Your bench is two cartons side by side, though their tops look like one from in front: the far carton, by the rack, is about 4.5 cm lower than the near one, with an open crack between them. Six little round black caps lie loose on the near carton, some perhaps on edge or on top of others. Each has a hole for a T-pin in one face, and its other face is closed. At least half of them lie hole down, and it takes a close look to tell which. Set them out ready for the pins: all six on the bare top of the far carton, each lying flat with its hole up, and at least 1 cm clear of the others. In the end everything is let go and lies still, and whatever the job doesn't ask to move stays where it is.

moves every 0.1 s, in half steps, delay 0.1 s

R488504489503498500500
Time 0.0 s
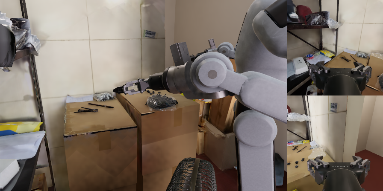C518 R550543566405527515515499599102e697548515 L479541410424526560562499578102e617549335

R476508479507496498500
R448514453525482496490e504464571
R427518434541470494490e497448611
R412536415549462490481
R402536411555460493487
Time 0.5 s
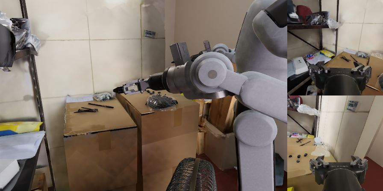C518 R536547554404528506498471596090e692543531 L479541410424526560562499578102e617549335

R401536407558458496481
R399534409558456499487
R401534410557458500481
R399534414558458501486
R398532410557456506480
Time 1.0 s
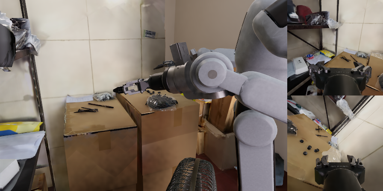C518 R510556530406532485466427559061e669539556 L479541410424526560562499578102e617549335

R395528413556458510487
R404528418554458511481
R410526424553458513487
R425522443550462513483
R441518452545466513489
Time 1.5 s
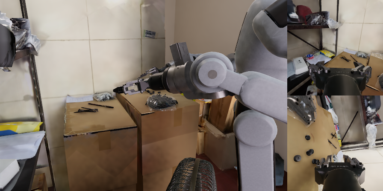C518 R487563510412534466464407501035e642546560 L479541410424526560562499578102e617549335

R459514471527480509492
R472510480510490504500
R487504491
R496500499
hold
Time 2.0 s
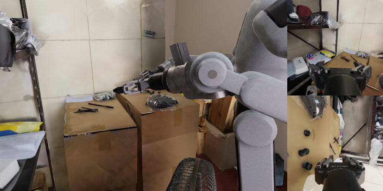C518 R481564505414535462469406485028e633545561 L479541410424526560562499578102e617549335

hold
R514500502526490507500
R529500504549480515500
R566496508565470521500
R596498514576464523500
R613502516581462524500
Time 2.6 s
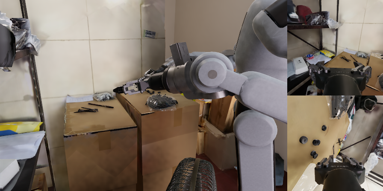C518 R493564508416540463490422439028e640536566 L479541410424526560562499578102e617549335

R617504511579458523500
R598516508573460520500
R574522508569462519500
R541528499539476511500
R515526498511492502500
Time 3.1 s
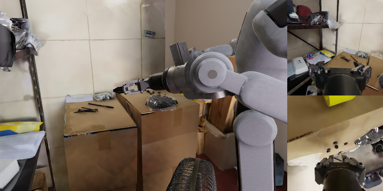C518 R514568510420547463527472408028e655520573 L479541410424526560562499578102e617549335

R504518498
R501506499
hold
hold
R493506496
R487510494
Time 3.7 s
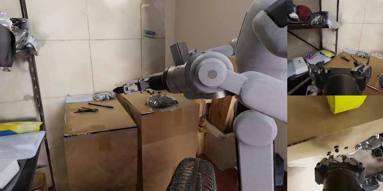C518 R514570510420548463527473408028e656520573 L479541410424526560562499578102e617549335

R484518491
R484522491
R490520493
R497516497
R500510500499500499473
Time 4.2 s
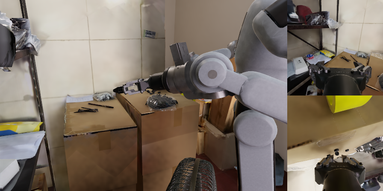C518 R511574508420548463527473408028e652524572 L479541410424526560562499578102e617549335

R501504499499500499473
R500500500500500500484
R500500500500500500487
R500500500500500500487
R500500500500500500487
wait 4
R500484500
R500468500
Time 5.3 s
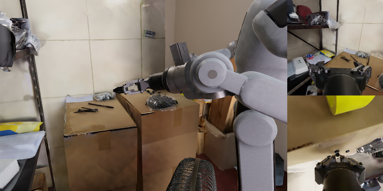C518 R511575507421548462527472408015e651526571 L479541410424526560562499578102e617549335

R479450478494504497490
R458444457487506494490
R432454423464514483490
R415476409443526473490
R407488400433532467490
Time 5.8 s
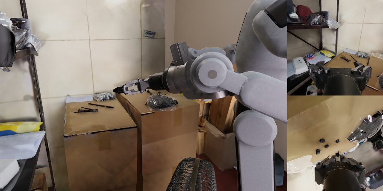C518 R499566494423549460510447416015e637537565 L479541410424526560562499578102e617549335

R406492404429536462490
R403492404427536464490
R406496404427538464490
R407498405426538463490
R409500401424538461490
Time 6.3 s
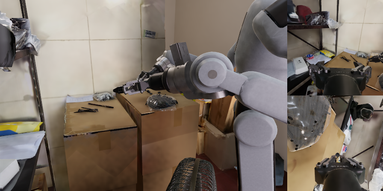C518 R475564470425546453463411472015e610558540 L479541410424526560562499578102e617549335

R407504405426540460490
R409506404424540458490e423516385
R412514407425542454490e425500392
R414522414432542452490
R431542427432542450490
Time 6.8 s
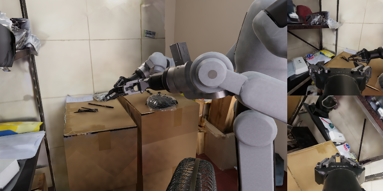C518 R452565445424542451436442550015e591562516 L479541410424526560562499578102e617549335

R447572457439542448490
R465590482449542449490
R476594494452540449490e451446531
R485586502473528462490e460452526
R486576512490518475490e464456522
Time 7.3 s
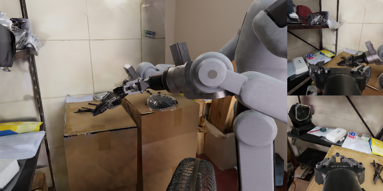C518 R445581437427550453445497583015e578552517 L479541410424526560562499578102e617549335

R492548512501506490490
R495526509
R497512503501500499514
R499504501501500499513e491486510
R499500501501500501510e492488509
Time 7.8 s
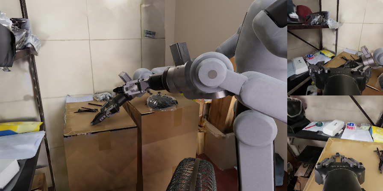C518 R444588438429554455447501585024e574547520 L479541410424526560562499578102e617549335

R497500506
R499502504
hold
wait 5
R503486503
R504470504
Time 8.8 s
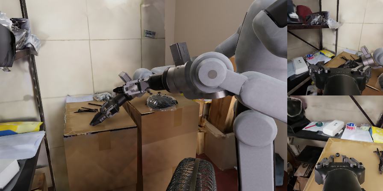C518 R444588439428554456447499585026e573545522 L479541410424526560562499578102e617549335

R509434505e490470532
R513406506e487460542
R535400529503502503500
R559408548
R580440567499504501500e550474602
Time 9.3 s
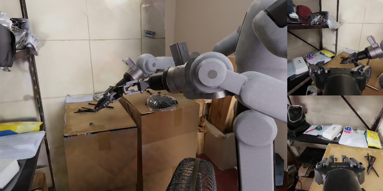C518 R451569446428555457449500586026e577540533 L479541410424526560562499578102e617549335

R588468582500506503500
R598490583501504501500
R600494580499504501500e594488590
R598494583499504501500e598476586
R599500584500504500500
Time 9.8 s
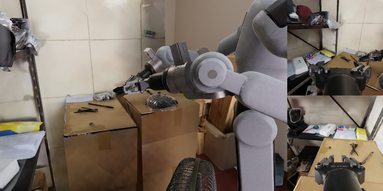C518 R474565468425554462454499589026e597535556 L479541410424526560562499578102e617549335

R598498583500506500500
R596498584500506500500
R596496584500504500500e616440562
R598498586500506500500e622428556
R596498587501506501500
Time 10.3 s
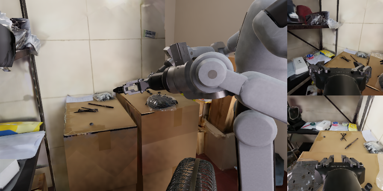C518 R498565492423554466460499591026e626525572 L479541410424526560562499578102e617549335

R598502583500504500500
R590506579501506499500
R579506574501506499500
R559518551
R543532539
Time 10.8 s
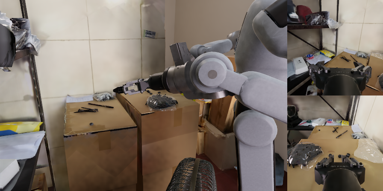C518 R518566511421553470463499593026e652510577 L479541410424526560562499578102e617549335

R525536517
R510532507
R503516497
R501506496
hold
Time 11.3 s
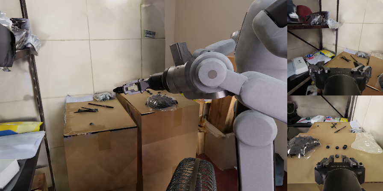C518 R522572513422554470463499593026e657507576 L479541410424526560562499578102e617549335

hold
R494504495
R487508494
R485516492
R487522494
R493520496
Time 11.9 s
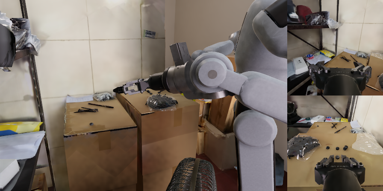C518 R519575512422554469463499593026e655510576 L479541410424526560562499578102e617549335

R497512500
R501506501500502500475
R501502499500502500475
R501502496500500500485
R500500497500500500487
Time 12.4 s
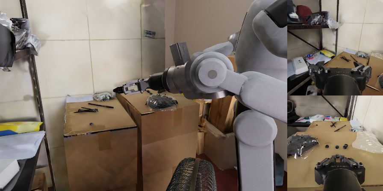C518 R518576512421554470464499593014e654511576 L479541410424526560562499578102e617549335

R501500499500500500488
R501500499500500500488
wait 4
R500484500
R500466500
R472446483
R449436464
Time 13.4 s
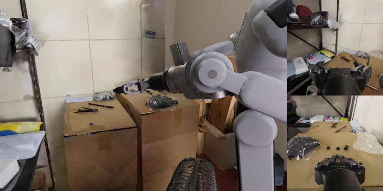C518 R517572511422555471465499594014e649513576 L479541410424526560562499578102e617549335

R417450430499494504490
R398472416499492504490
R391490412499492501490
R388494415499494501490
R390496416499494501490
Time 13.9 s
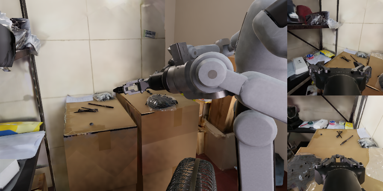C518 R494565491423554466460499591014e622524571 L479541410424526560562499578102e617549335

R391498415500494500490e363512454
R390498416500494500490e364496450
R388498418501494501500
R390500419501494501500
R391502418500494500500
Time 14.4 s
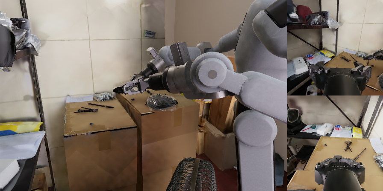C518 R467565468425553461454499589000e593528560 L479541410424526560562499578102e617549335

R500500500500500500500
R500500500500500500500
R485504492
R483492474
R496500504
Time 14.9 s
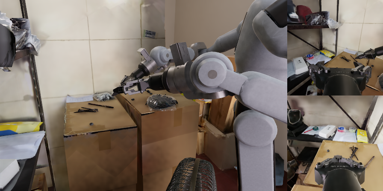C518 R462565463426553460452500588000e584528553 L479541410424526560562499578102e617549335

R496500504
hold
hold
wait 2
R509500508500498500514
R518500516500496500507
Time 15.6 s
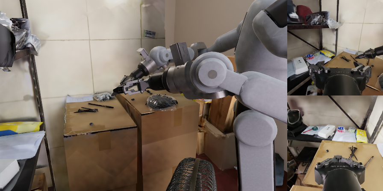C518 R462565464426553459452500588002e586527555 L479541410424526560562499578102e617549335

R536500538500494500508e531458547
R552498550500492500500e545448560
R566502573504492501508
R577502575503492500507
R574508570501492499510
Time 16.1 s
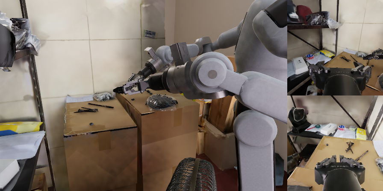C518 R476566478429554455446499584015e597519566 L479541410424526560562499578102e617549335

R565508562500492500508
R546524542500492500509e549474526
R527538527501494499506e525484514
R512536511
R502526507
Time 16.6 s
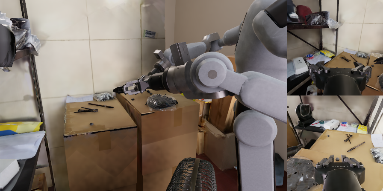C518 R485571487432554451441499581026e610514573 L479541410424526560562499578102e617549335

R500514500
R501506499
hold
hold
R497506494
R494510489
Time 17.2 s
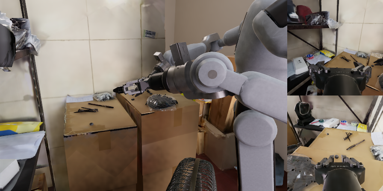C518 R485573487432554451441499581026e610515573 L479541410424526560562499578102e617549335

R492518488
R491524489
R494522495
R499514499
R500506500500500500474
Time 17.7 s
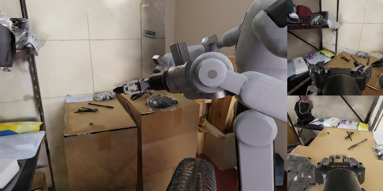C518 R483577485432554451441499581026e608517572 L479541410424526560562499578102e617549335

R501504499500500500474
R501502499500500500485
R501502499500500500487
R501502499500500500487
R501502499500500500487
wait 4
R500486500
R500470500
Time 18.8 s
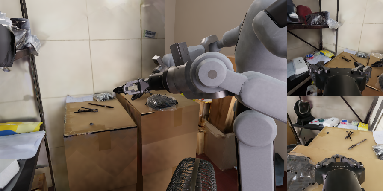C518 R484577485432554451441499581014e606517571 L479541410424526560562499578102e617549335

R477444484
R454426467
R423442436500502503490
R401470421
R394488409499504501490
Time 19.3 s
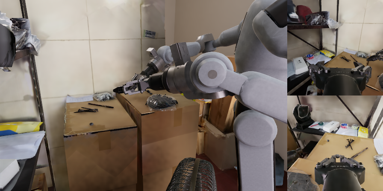C518 R474567476431554452442499581014e596516566 L479541410424526560562499578102e617549335

R391492415
R395502416e396494412
R394508420500504500490e405490406
R411536441501506501490
R430558455501506501490
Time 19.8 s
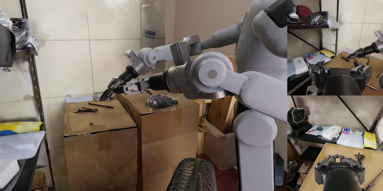C518 R446568451429553453444499583014e571519544 L479541410424526560562499578102e617549335

R458578481501506499490
R474576490
R486566501
R490554502500504500490
R492532500
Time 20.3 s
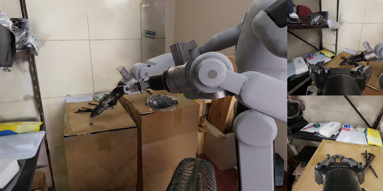C518 R440586448428553455446499584014e565524533 L479541410424526560562499578102e617549335

R496522499
R496508502500500500514
R497504503501500499513
R499504504501500499511
R497502506
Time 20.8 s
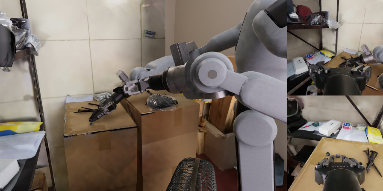C518 R440588447428553455446499584025e565526531 L479541410424526560562499578102e617549335

R496502507
R496502507
R497502506
R499502504
hold
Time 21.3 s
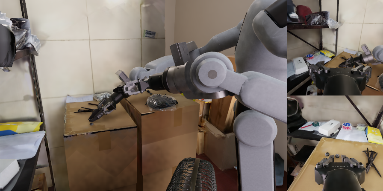C518 R439588447428554455446499584026e565525531 L479541410424526560562499578102e617549335

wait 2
R503488503
R504476504
R507442504506496505500
R508412500511490512500
R525394514532474527500
R544396532554460538500
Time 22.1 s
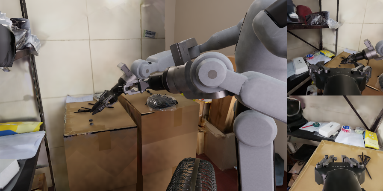C518 R442575451427554457441483579026e567516539 L479541410424526560562499578102e617549335

R566428555567452545500
R583458567572450549500
R593488576573452544500e561418579
R593492573574452543500e563424568
R594496572576452542500
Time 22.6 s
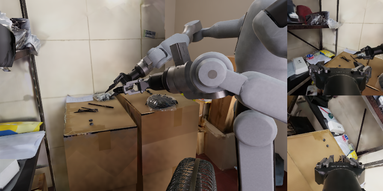C518 R460565471422549461441421516026e577493558 L479541410424526560562499578102e617549335

R593498573576454542500
R593498576577456540500
R592500578578456539500e564428531
R592498578578458539500e565434526
R590502582578460539500
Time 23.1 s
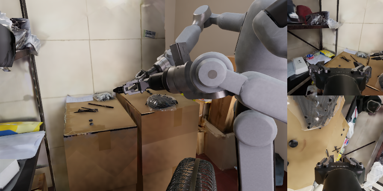C518 R482564492418545464485424437026e592473566 L479541410424526560562499578102e617549335

R592504578583460537500
R587504579583462537500
R580506570577466532500e544458505
R571512564574470529500e542476511
R554516551548482522500
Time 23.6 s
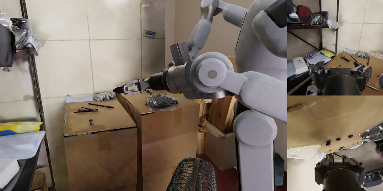C518 R502565511415541468531490405026e601460568 L479541410424526560562499578102e617549335

R540526536525490509500
R522526514511496502500e530530524
R507524504e537544531
R500510497
R498502496
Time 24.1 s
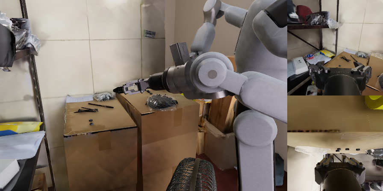C518 R507571517414541470534502406026e607463571 L479541410424526560562499578102e617549335

R498498496
R500498497
hold
hold
R500498497
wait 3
R494504495
R487506494
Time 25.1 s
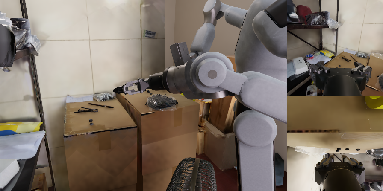C518 R506571516414541469535502406026e607465572 L479541410424526560562499578102e617549335

R486514495e515538516
R484520497e522550523
R489516503
R496512502
R500508503500500500474e519522512
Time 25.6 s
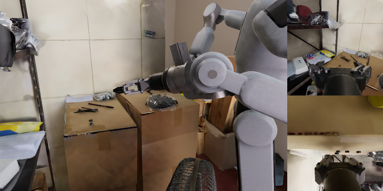C518 R504574515414541469535502406026e609471574 L479541410424526560562499578102e617549335

R500504503500500500474e520518510
R497500506499502499485
R499500501500500500487
R499500501500500500487
R499502504500500500487
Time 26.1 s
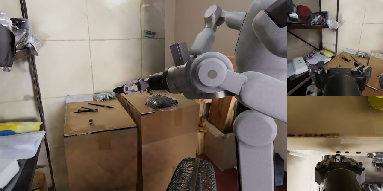C518 R504574514414541469535502406014e611473575 L479541410424526560562499578102e617549335

hold
hold
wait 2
R500488500
R500474500
R484456485493504499490e530502508
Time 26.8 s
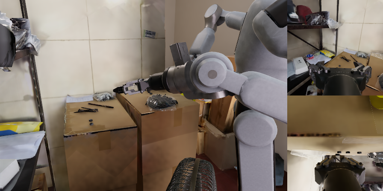C518 R504572515415542469535502406014e611474575 L479541410424526560562499578102e617549335

R470448470487506496490e523506507
R443456443463514488490
R423476425444522479490
R412488415432526474490
R412492415423530468490e441574487
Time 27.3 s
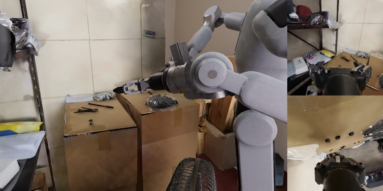C518 R489565502416544467515460409014e606480574 L479541410424526560562499578102e617549335

R410494418420532466490e443586483
R410494418420534466490
R408492420423536466490
R410492418422536464490
R408494420422536464490
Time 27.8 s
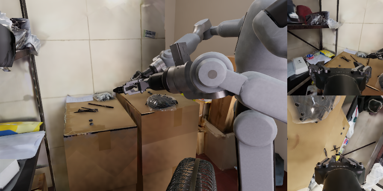C518 R467565482420546461468413463014e590499566 L479541410424526560562499578102e617549335

R408498422423538463490e442602436
R410500424424538461490e444604425
R410504424424538458490
R416520435426540457490
R425532443426542457490
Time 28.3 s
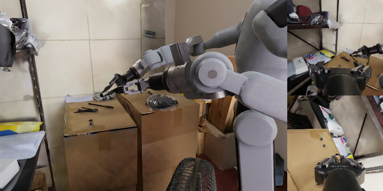C518 R445566463423547456437433539014e577522549 L479541410424526560562499578102e617549335

R449556462426542457490
R465566476427542456490
R480570493439536461490
R486560495450528468490
R491548498471516482490
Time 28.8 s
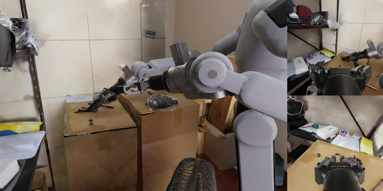C518 R437582457426548453444494583014e574539531 L479541410424526560562499578102e617549335

R493540499490508493490
R494524497e491492498
R497516494e489486503
R497506500503500500514
R499504504500500500513
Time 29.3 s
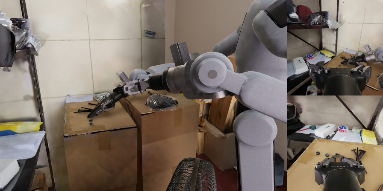C518 R436588456425548453447499585015e573541528 L479541410424526560562499578102e617549335

R499502501500500500511
hold
hold
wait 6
R501488501
R504476501
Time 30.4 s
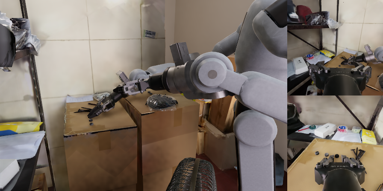C518 R436588456426548454447499585026e573540530 L479541410424526560562499578102e617549335

R509444505506496505500
R509418508513492512500
R525400520537476528500e502432578
R545398530559464540500e509406600
R569430555573458544500
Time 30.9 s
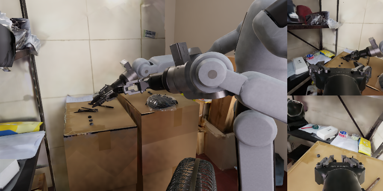C518 R441570462424548456438468572026e576530542 L479541410424526560562499578102e617549335

R588460561576456547500
R600488569579456544500
R600494569579456544500
R600496566577456543500e574430573
R600500569579458541500e580436564
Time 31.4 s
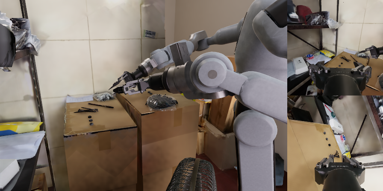C518 R463564480420545460451413501026e590508565 L479541410424526560562499578102e617549335

R598500567580460540500
R598498567580460540500
R600500569580460537500
R600502571581462536500
R596502570583464537500e599462528
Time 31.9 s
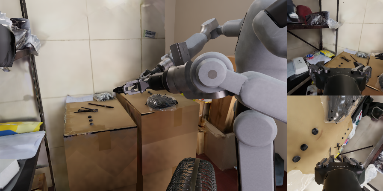C518 R487564499417543464498433426026e611492576 L479541410424526560562499578102e617549335

R594504569581464536500e604476522
R585510564577468532500
R574510559574472529500
R551522538548480519500
R534534525525490509500
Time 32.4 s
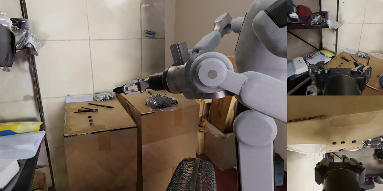C518 R505566513415541468532494406026e629486580 L479541410424526560562499578102e617549335

R518534513510496504500
R507528507e501518501
R501516501e501514501
R500504500
hold
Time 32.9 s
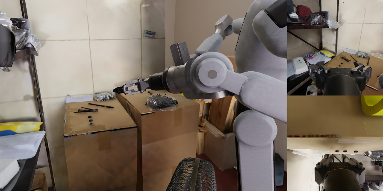C518 R508573515415541468536501407026e631488580 L479541410424526560562499578102e617549335

hold
R493502499
R487506496
R484514494
R485520492
R491518495
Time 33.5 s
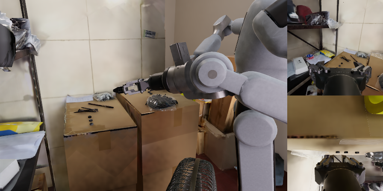C518 R506574514414541468535502407026e628489580 L479541410424526560562499578102e617549335

R497512497
R497504500500502500474
R499502499500500500474
R500500497500500500485
R500500497500500500488
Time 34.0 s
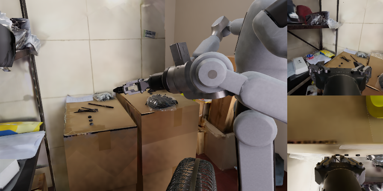C518 R505577514414541469535502406014e626490580 L479541410424526560562499578102e617549335

R500500497500500500488
R501500496500500500488
hold
hold
hold
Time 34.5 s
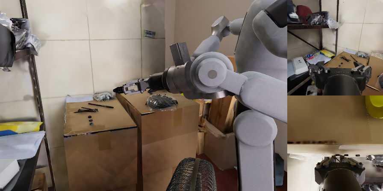C518 R505577514414541469535502406014e626489580 L479541410424526560562499578102e617549335

hold
R500486500
R500474500
R490450491494502497490
R480436477488504495490
R457446440465512488490
R442470412444520479490
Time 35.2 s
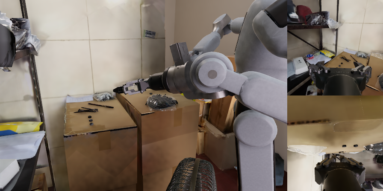C518 R501567509415543469528487405014e624489579 L479541410424526560562499578102e617549335

R434486397431524472490e419550486
R431494403423530466490e424566480
R431496403420532466490
R429494403422532467490
R429498403422532464490
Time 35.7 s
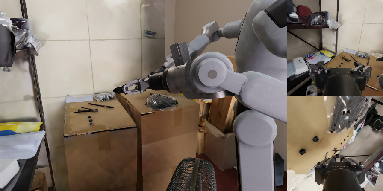C518 R484565483419544461490424436014e604503573 L479541410424526560562499578102e617549335

R429496406422534464490
R429496406422536464490e443610438
R429500406422536461490e450620425
R429504406421536459490
R428506410421538459490
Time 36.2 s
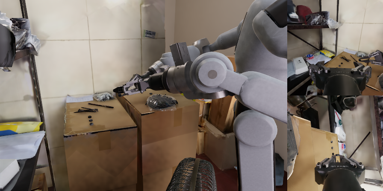C518 R467564459421542455449415510014e589527556 L479541410424526560562499578102e617549335

R434518418423538457490
R440536427425538454490
R454556453428540451490
R467570470427542450490
R478574491440536456490
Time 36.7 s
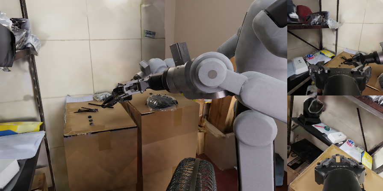C518 R453574442423544453439471573014e584549531 L479541410424526560562499578102e617549335

R488568495451528461490e511536446
R490554502473518476490e496506483
R492544503494508489490
R497532500
R497520500
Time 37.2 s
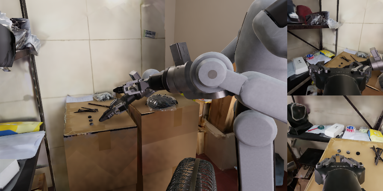C518 R452586441425547454447499585014e585556522 L479541410424526560562499578102e617549335

R499512501501500499514e488482519
R500506500500500500514e488482519
R497502506503500503511
R500506506
R499502504
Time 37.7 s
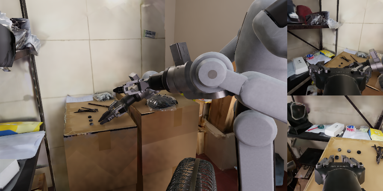C518 R452587441425547453447499585026e584554523 L479541410424526560562499578102e617549335

R499502504
hold
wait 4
R501488501
R503476503
R507446504507494504500e482466538
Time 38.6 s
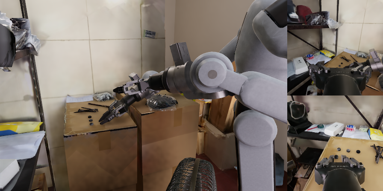C518 R452586442425548454447499585026e583551527 L479541410424526560562499578102e617549335

R509424505513490509500e476448554
R521406522540478528500
R538406532560466538500
R561434555572458543500e502380620
R572460573576456547500e523370623
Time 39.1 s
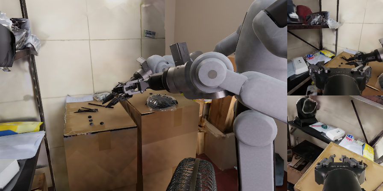C518 R459566449423546456437454562026e582534544 L479541410424526560562499578102e617549335

R582492585580456546500
R582496582581456544500
R582500582581458541500
R582502582580460540500
R583504584580460540500e568416553
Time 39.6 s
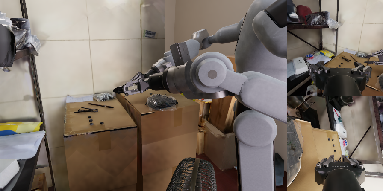C518 R478564472420545461458411484026e593505567 L479541410424526560562499578102e617549335

R583504584581460538500e575426546
R582506585583462537500
R581504584583462537500
R579506582583464537500
R578506584584464535500e586456521
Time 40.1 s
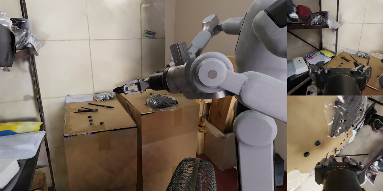C518 R498564493416542465508446416026e610486577 L479541410424526560562499578102e617549335

R570510574578468530500e582472517
R559512569572472530500
R540526545548482519500
R527540530525492509500
R512532511510496504500
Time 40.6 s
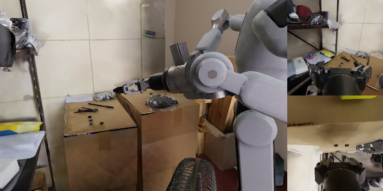C518 R510569507414541468535501406026e623480579 L479541410424526560562499578102e617549335

R505528507
R499512499
R499506499
hold
hold
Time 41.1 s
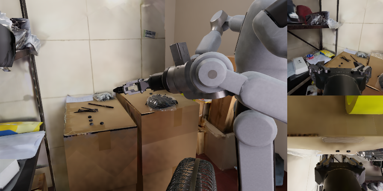C518 R511572508414542469535502406026e621482579 L479541410424526560562499578102e617549335

hold
R494502495
R487506494
R485514492
R486520495
R493518496
R497512500
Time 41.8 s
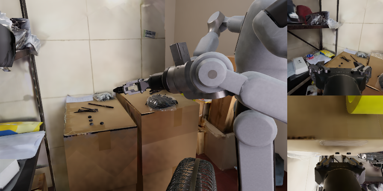C518 R508576507414541469535502406026e618483578 L479541410424526560562499578102e617549335

R500506500500500500475e507512501
R499502499500500500475e509510502
R500500500500500500485
R500500500500500500488
R501500501500500500488
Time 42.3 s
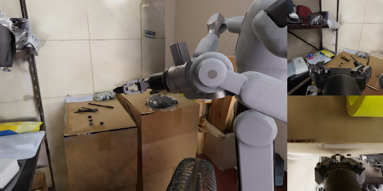C518 R508576506414541469535502406014e618484579 L479541410424526560562499578102e617549335

R500500500500500500488
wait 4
R500488500
R500478500
R491454492493502499490
R485438484487504496490
R457446455465514488490
R434466432444524479490
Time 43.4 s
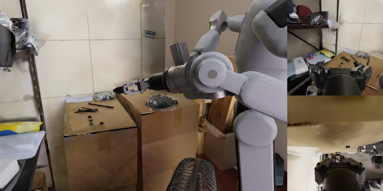C518 R504567504415543469528487405014e617484578 L479541410424526560562499578102e617549335

R422480413431526472490e430554485
R418490418423532468490e435572482
R417492419422534467490
R418494418422534467490
R415492424420536466490
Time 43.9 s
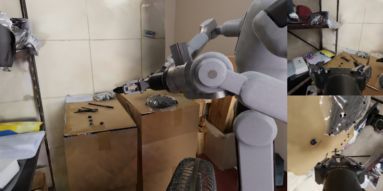C518 R484565482419545463487425435014e601498572 L479541410424526560562499578102e617549335

R417496425422536464490
R414496425423538463490
R415498424424538461490e447612430
R417502425424540461490e452616419
R420510428424540458490
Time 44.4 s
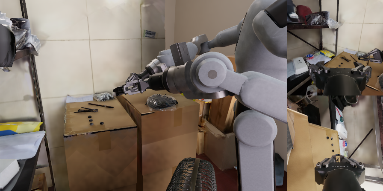C518 R463565463422546458446416509014e586522557 L479541410424526560562499578102e617549335

R429528438426540457490
R437542451426542457490
R459562471425542454490
R475570483425542454490
R483568498440536462490
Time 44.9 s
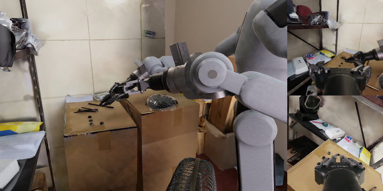C518 R450575451424547454438472573014e582544536 L479541410424526560562499578102e617549335

R490560496452528467490e512540454
R493546499472518480490e499510483
R493538502493508493490
R497528497
R497518497
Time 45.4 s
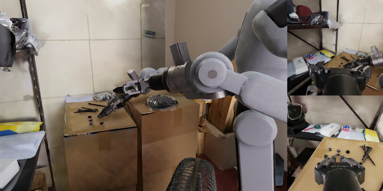C518 R448587451425548454447499585014e584552528 L479541410424526560562499578102e617549335

R499510499500498500514e491484513
R501504499500498500514e492484515
R499502507503500500511
hold
hold
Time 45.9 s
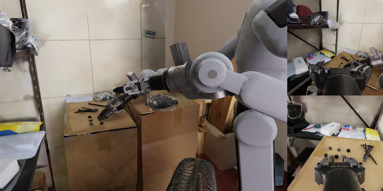C518 R448588450425548453447499585026e583550529 L479541410424526560562499578102e617549335

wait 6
R501486501
R504470501
R509434505
R513408509499502501500e493466540
R537400528499506501500e512466562
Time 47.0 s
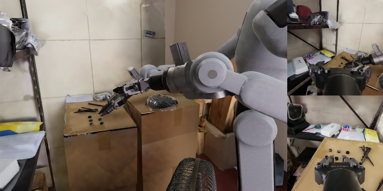C518 R450578452426549454448501585026e585548534 L479541410424526560562499578102e617549335

R563408544504506501500
R589444556503506500500
R599466563500506500500
R607492573501506499500e592480586
R607492573503504500500
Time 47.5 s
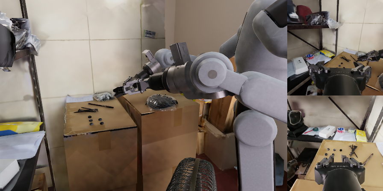C518 R471565469423551461454499589026e599543551 L479541410424526560562499578102e617549335

R610498570501506499500
R608498571500506497500
R607498570500506497500e612448567
R603496574501508499500e614428565
R598502567503506500500
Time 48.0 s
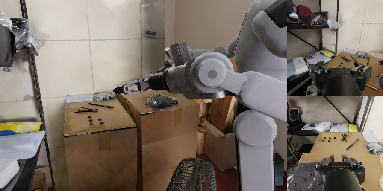C518 R498565488422553467460499592026e626535567 L479541410424526560562499578102e617549335

R589504559501506499500
R567520542
R544530529501504499500
R523536513e520476507
R510530501e502484507
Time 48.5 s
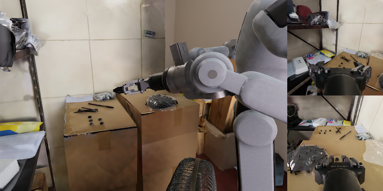C518 R513571498421554470464499593026e644524573 L479541410424526560562499578102e617549335

R503514500
R500506503
hold
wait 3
R493502496
R487506494
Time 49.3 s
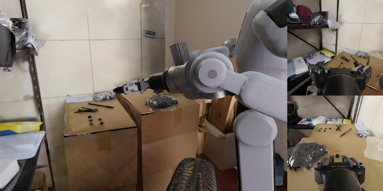C518 R512573498421554470464499593026e643523574 L479541410424526560562499578102e617549335

R485514492
R486520495
R491518495e485498502
R497514497e490490505
R500506500500498500475
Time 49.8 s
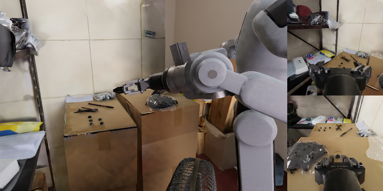C518 R510576497421554470464499593026e640525573 L479541410424526560562499578102e617549335

R499502501500500500475
R499500501500500500485
R501500499499500499488
R500500500499500499488
R500500500500500500488
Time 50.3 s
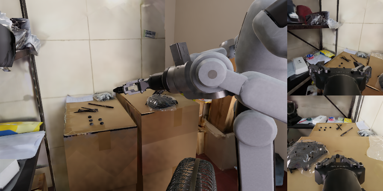C518 R510576497422554470464499593014e639524574 L479541410424526560562499578102e617549335

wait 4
R500484500
R500466500
R471444484
R446436470500498503490
R409452445499492504490
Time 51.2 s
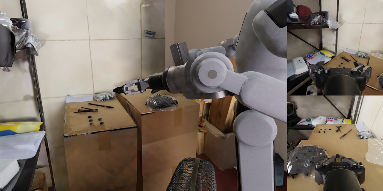C518 R505568494422554469463500593014e632524573 L479541410424526560562499578102e617549335

R385478439500492503490e366516476
R378492432499492501490e355506466
R376496437501492501490
R378502435500492500490
R376504434500494500490
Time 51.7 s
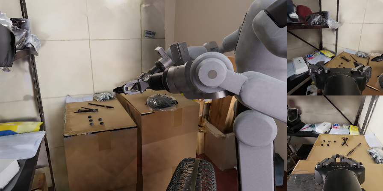C518 R476565477424553463456500590014e601527564 L479541410424526560562499578102e617549335

R379510439500494500490e381472441
R382514439501492501490e388462436
R399540457504494501490
R420562463501494499490
R454582482501494499490
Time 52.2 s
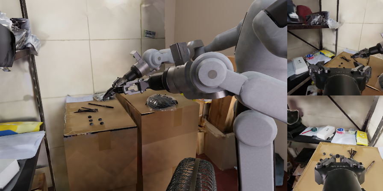C518 R450571461427552457449500586014e578525549 L479541410424526560562499578102e617549335

R473580494500494500490
R489574501e488508481
R491560498e489506482
R496538496
R497528497
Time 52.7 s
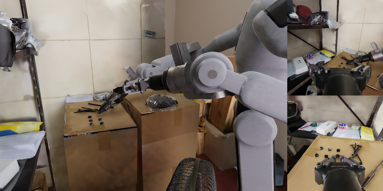C518 R446586460428552455447500585014e573527543 L479541410424526560562499578102e617549335

R499514499500498500514
R501506499501498499514
R500500500501500501511
hold
hold
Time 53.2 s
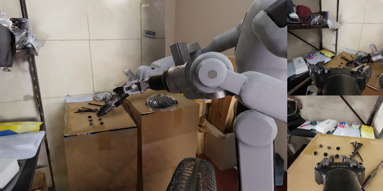C518 R445588460428552455447499585026e573528542 L479541410424526560562499578102e617549335

hold
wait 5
R503486503
R507472504
R521438516
R535414524
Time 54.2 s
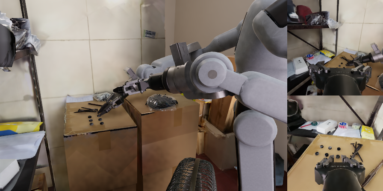C518 R448583461428553455447499585026e576526546 L479541410424526560562499578102e617549335

R559422540500500500506
R580442546499498501506
R576466544500498500512
R563478535500500500509
R542484519499500501512
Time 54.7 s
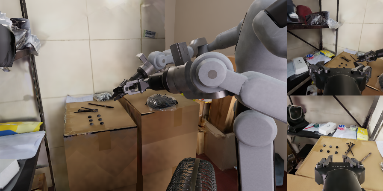C518 R463571471428553455447499585036e587521559 L479541410424526560562499578102e617549335

R528490514500500500508e521476524
R513494506500500500505e505476513
R502494504
hold
hold
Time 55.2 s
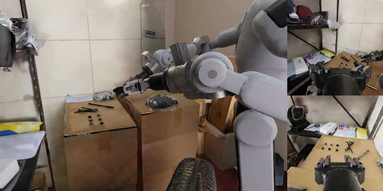C518 R468570474428553455447499584045e591518564 L479541410424526560562499578102e617549335

hold
hold
hold
hold
hold
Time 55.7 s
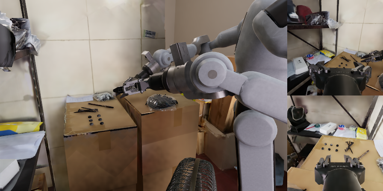C518 R468569474428552455447499585045e591518564 L479541410424526560562499578102e617549335

hold
hold
hold
hold
hold
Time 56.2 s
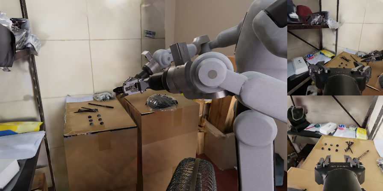C518 R468569474428552455447499585045e591518564 L479541410424526560562499578102e617549335

hold
hold
hold
hold
hold
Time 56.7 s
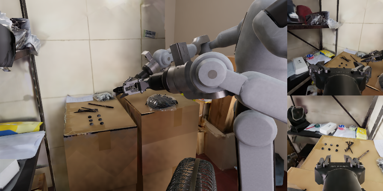C518 R468569474428552455447499585045e591518564 L479541410424526560562499578102e617549335

done
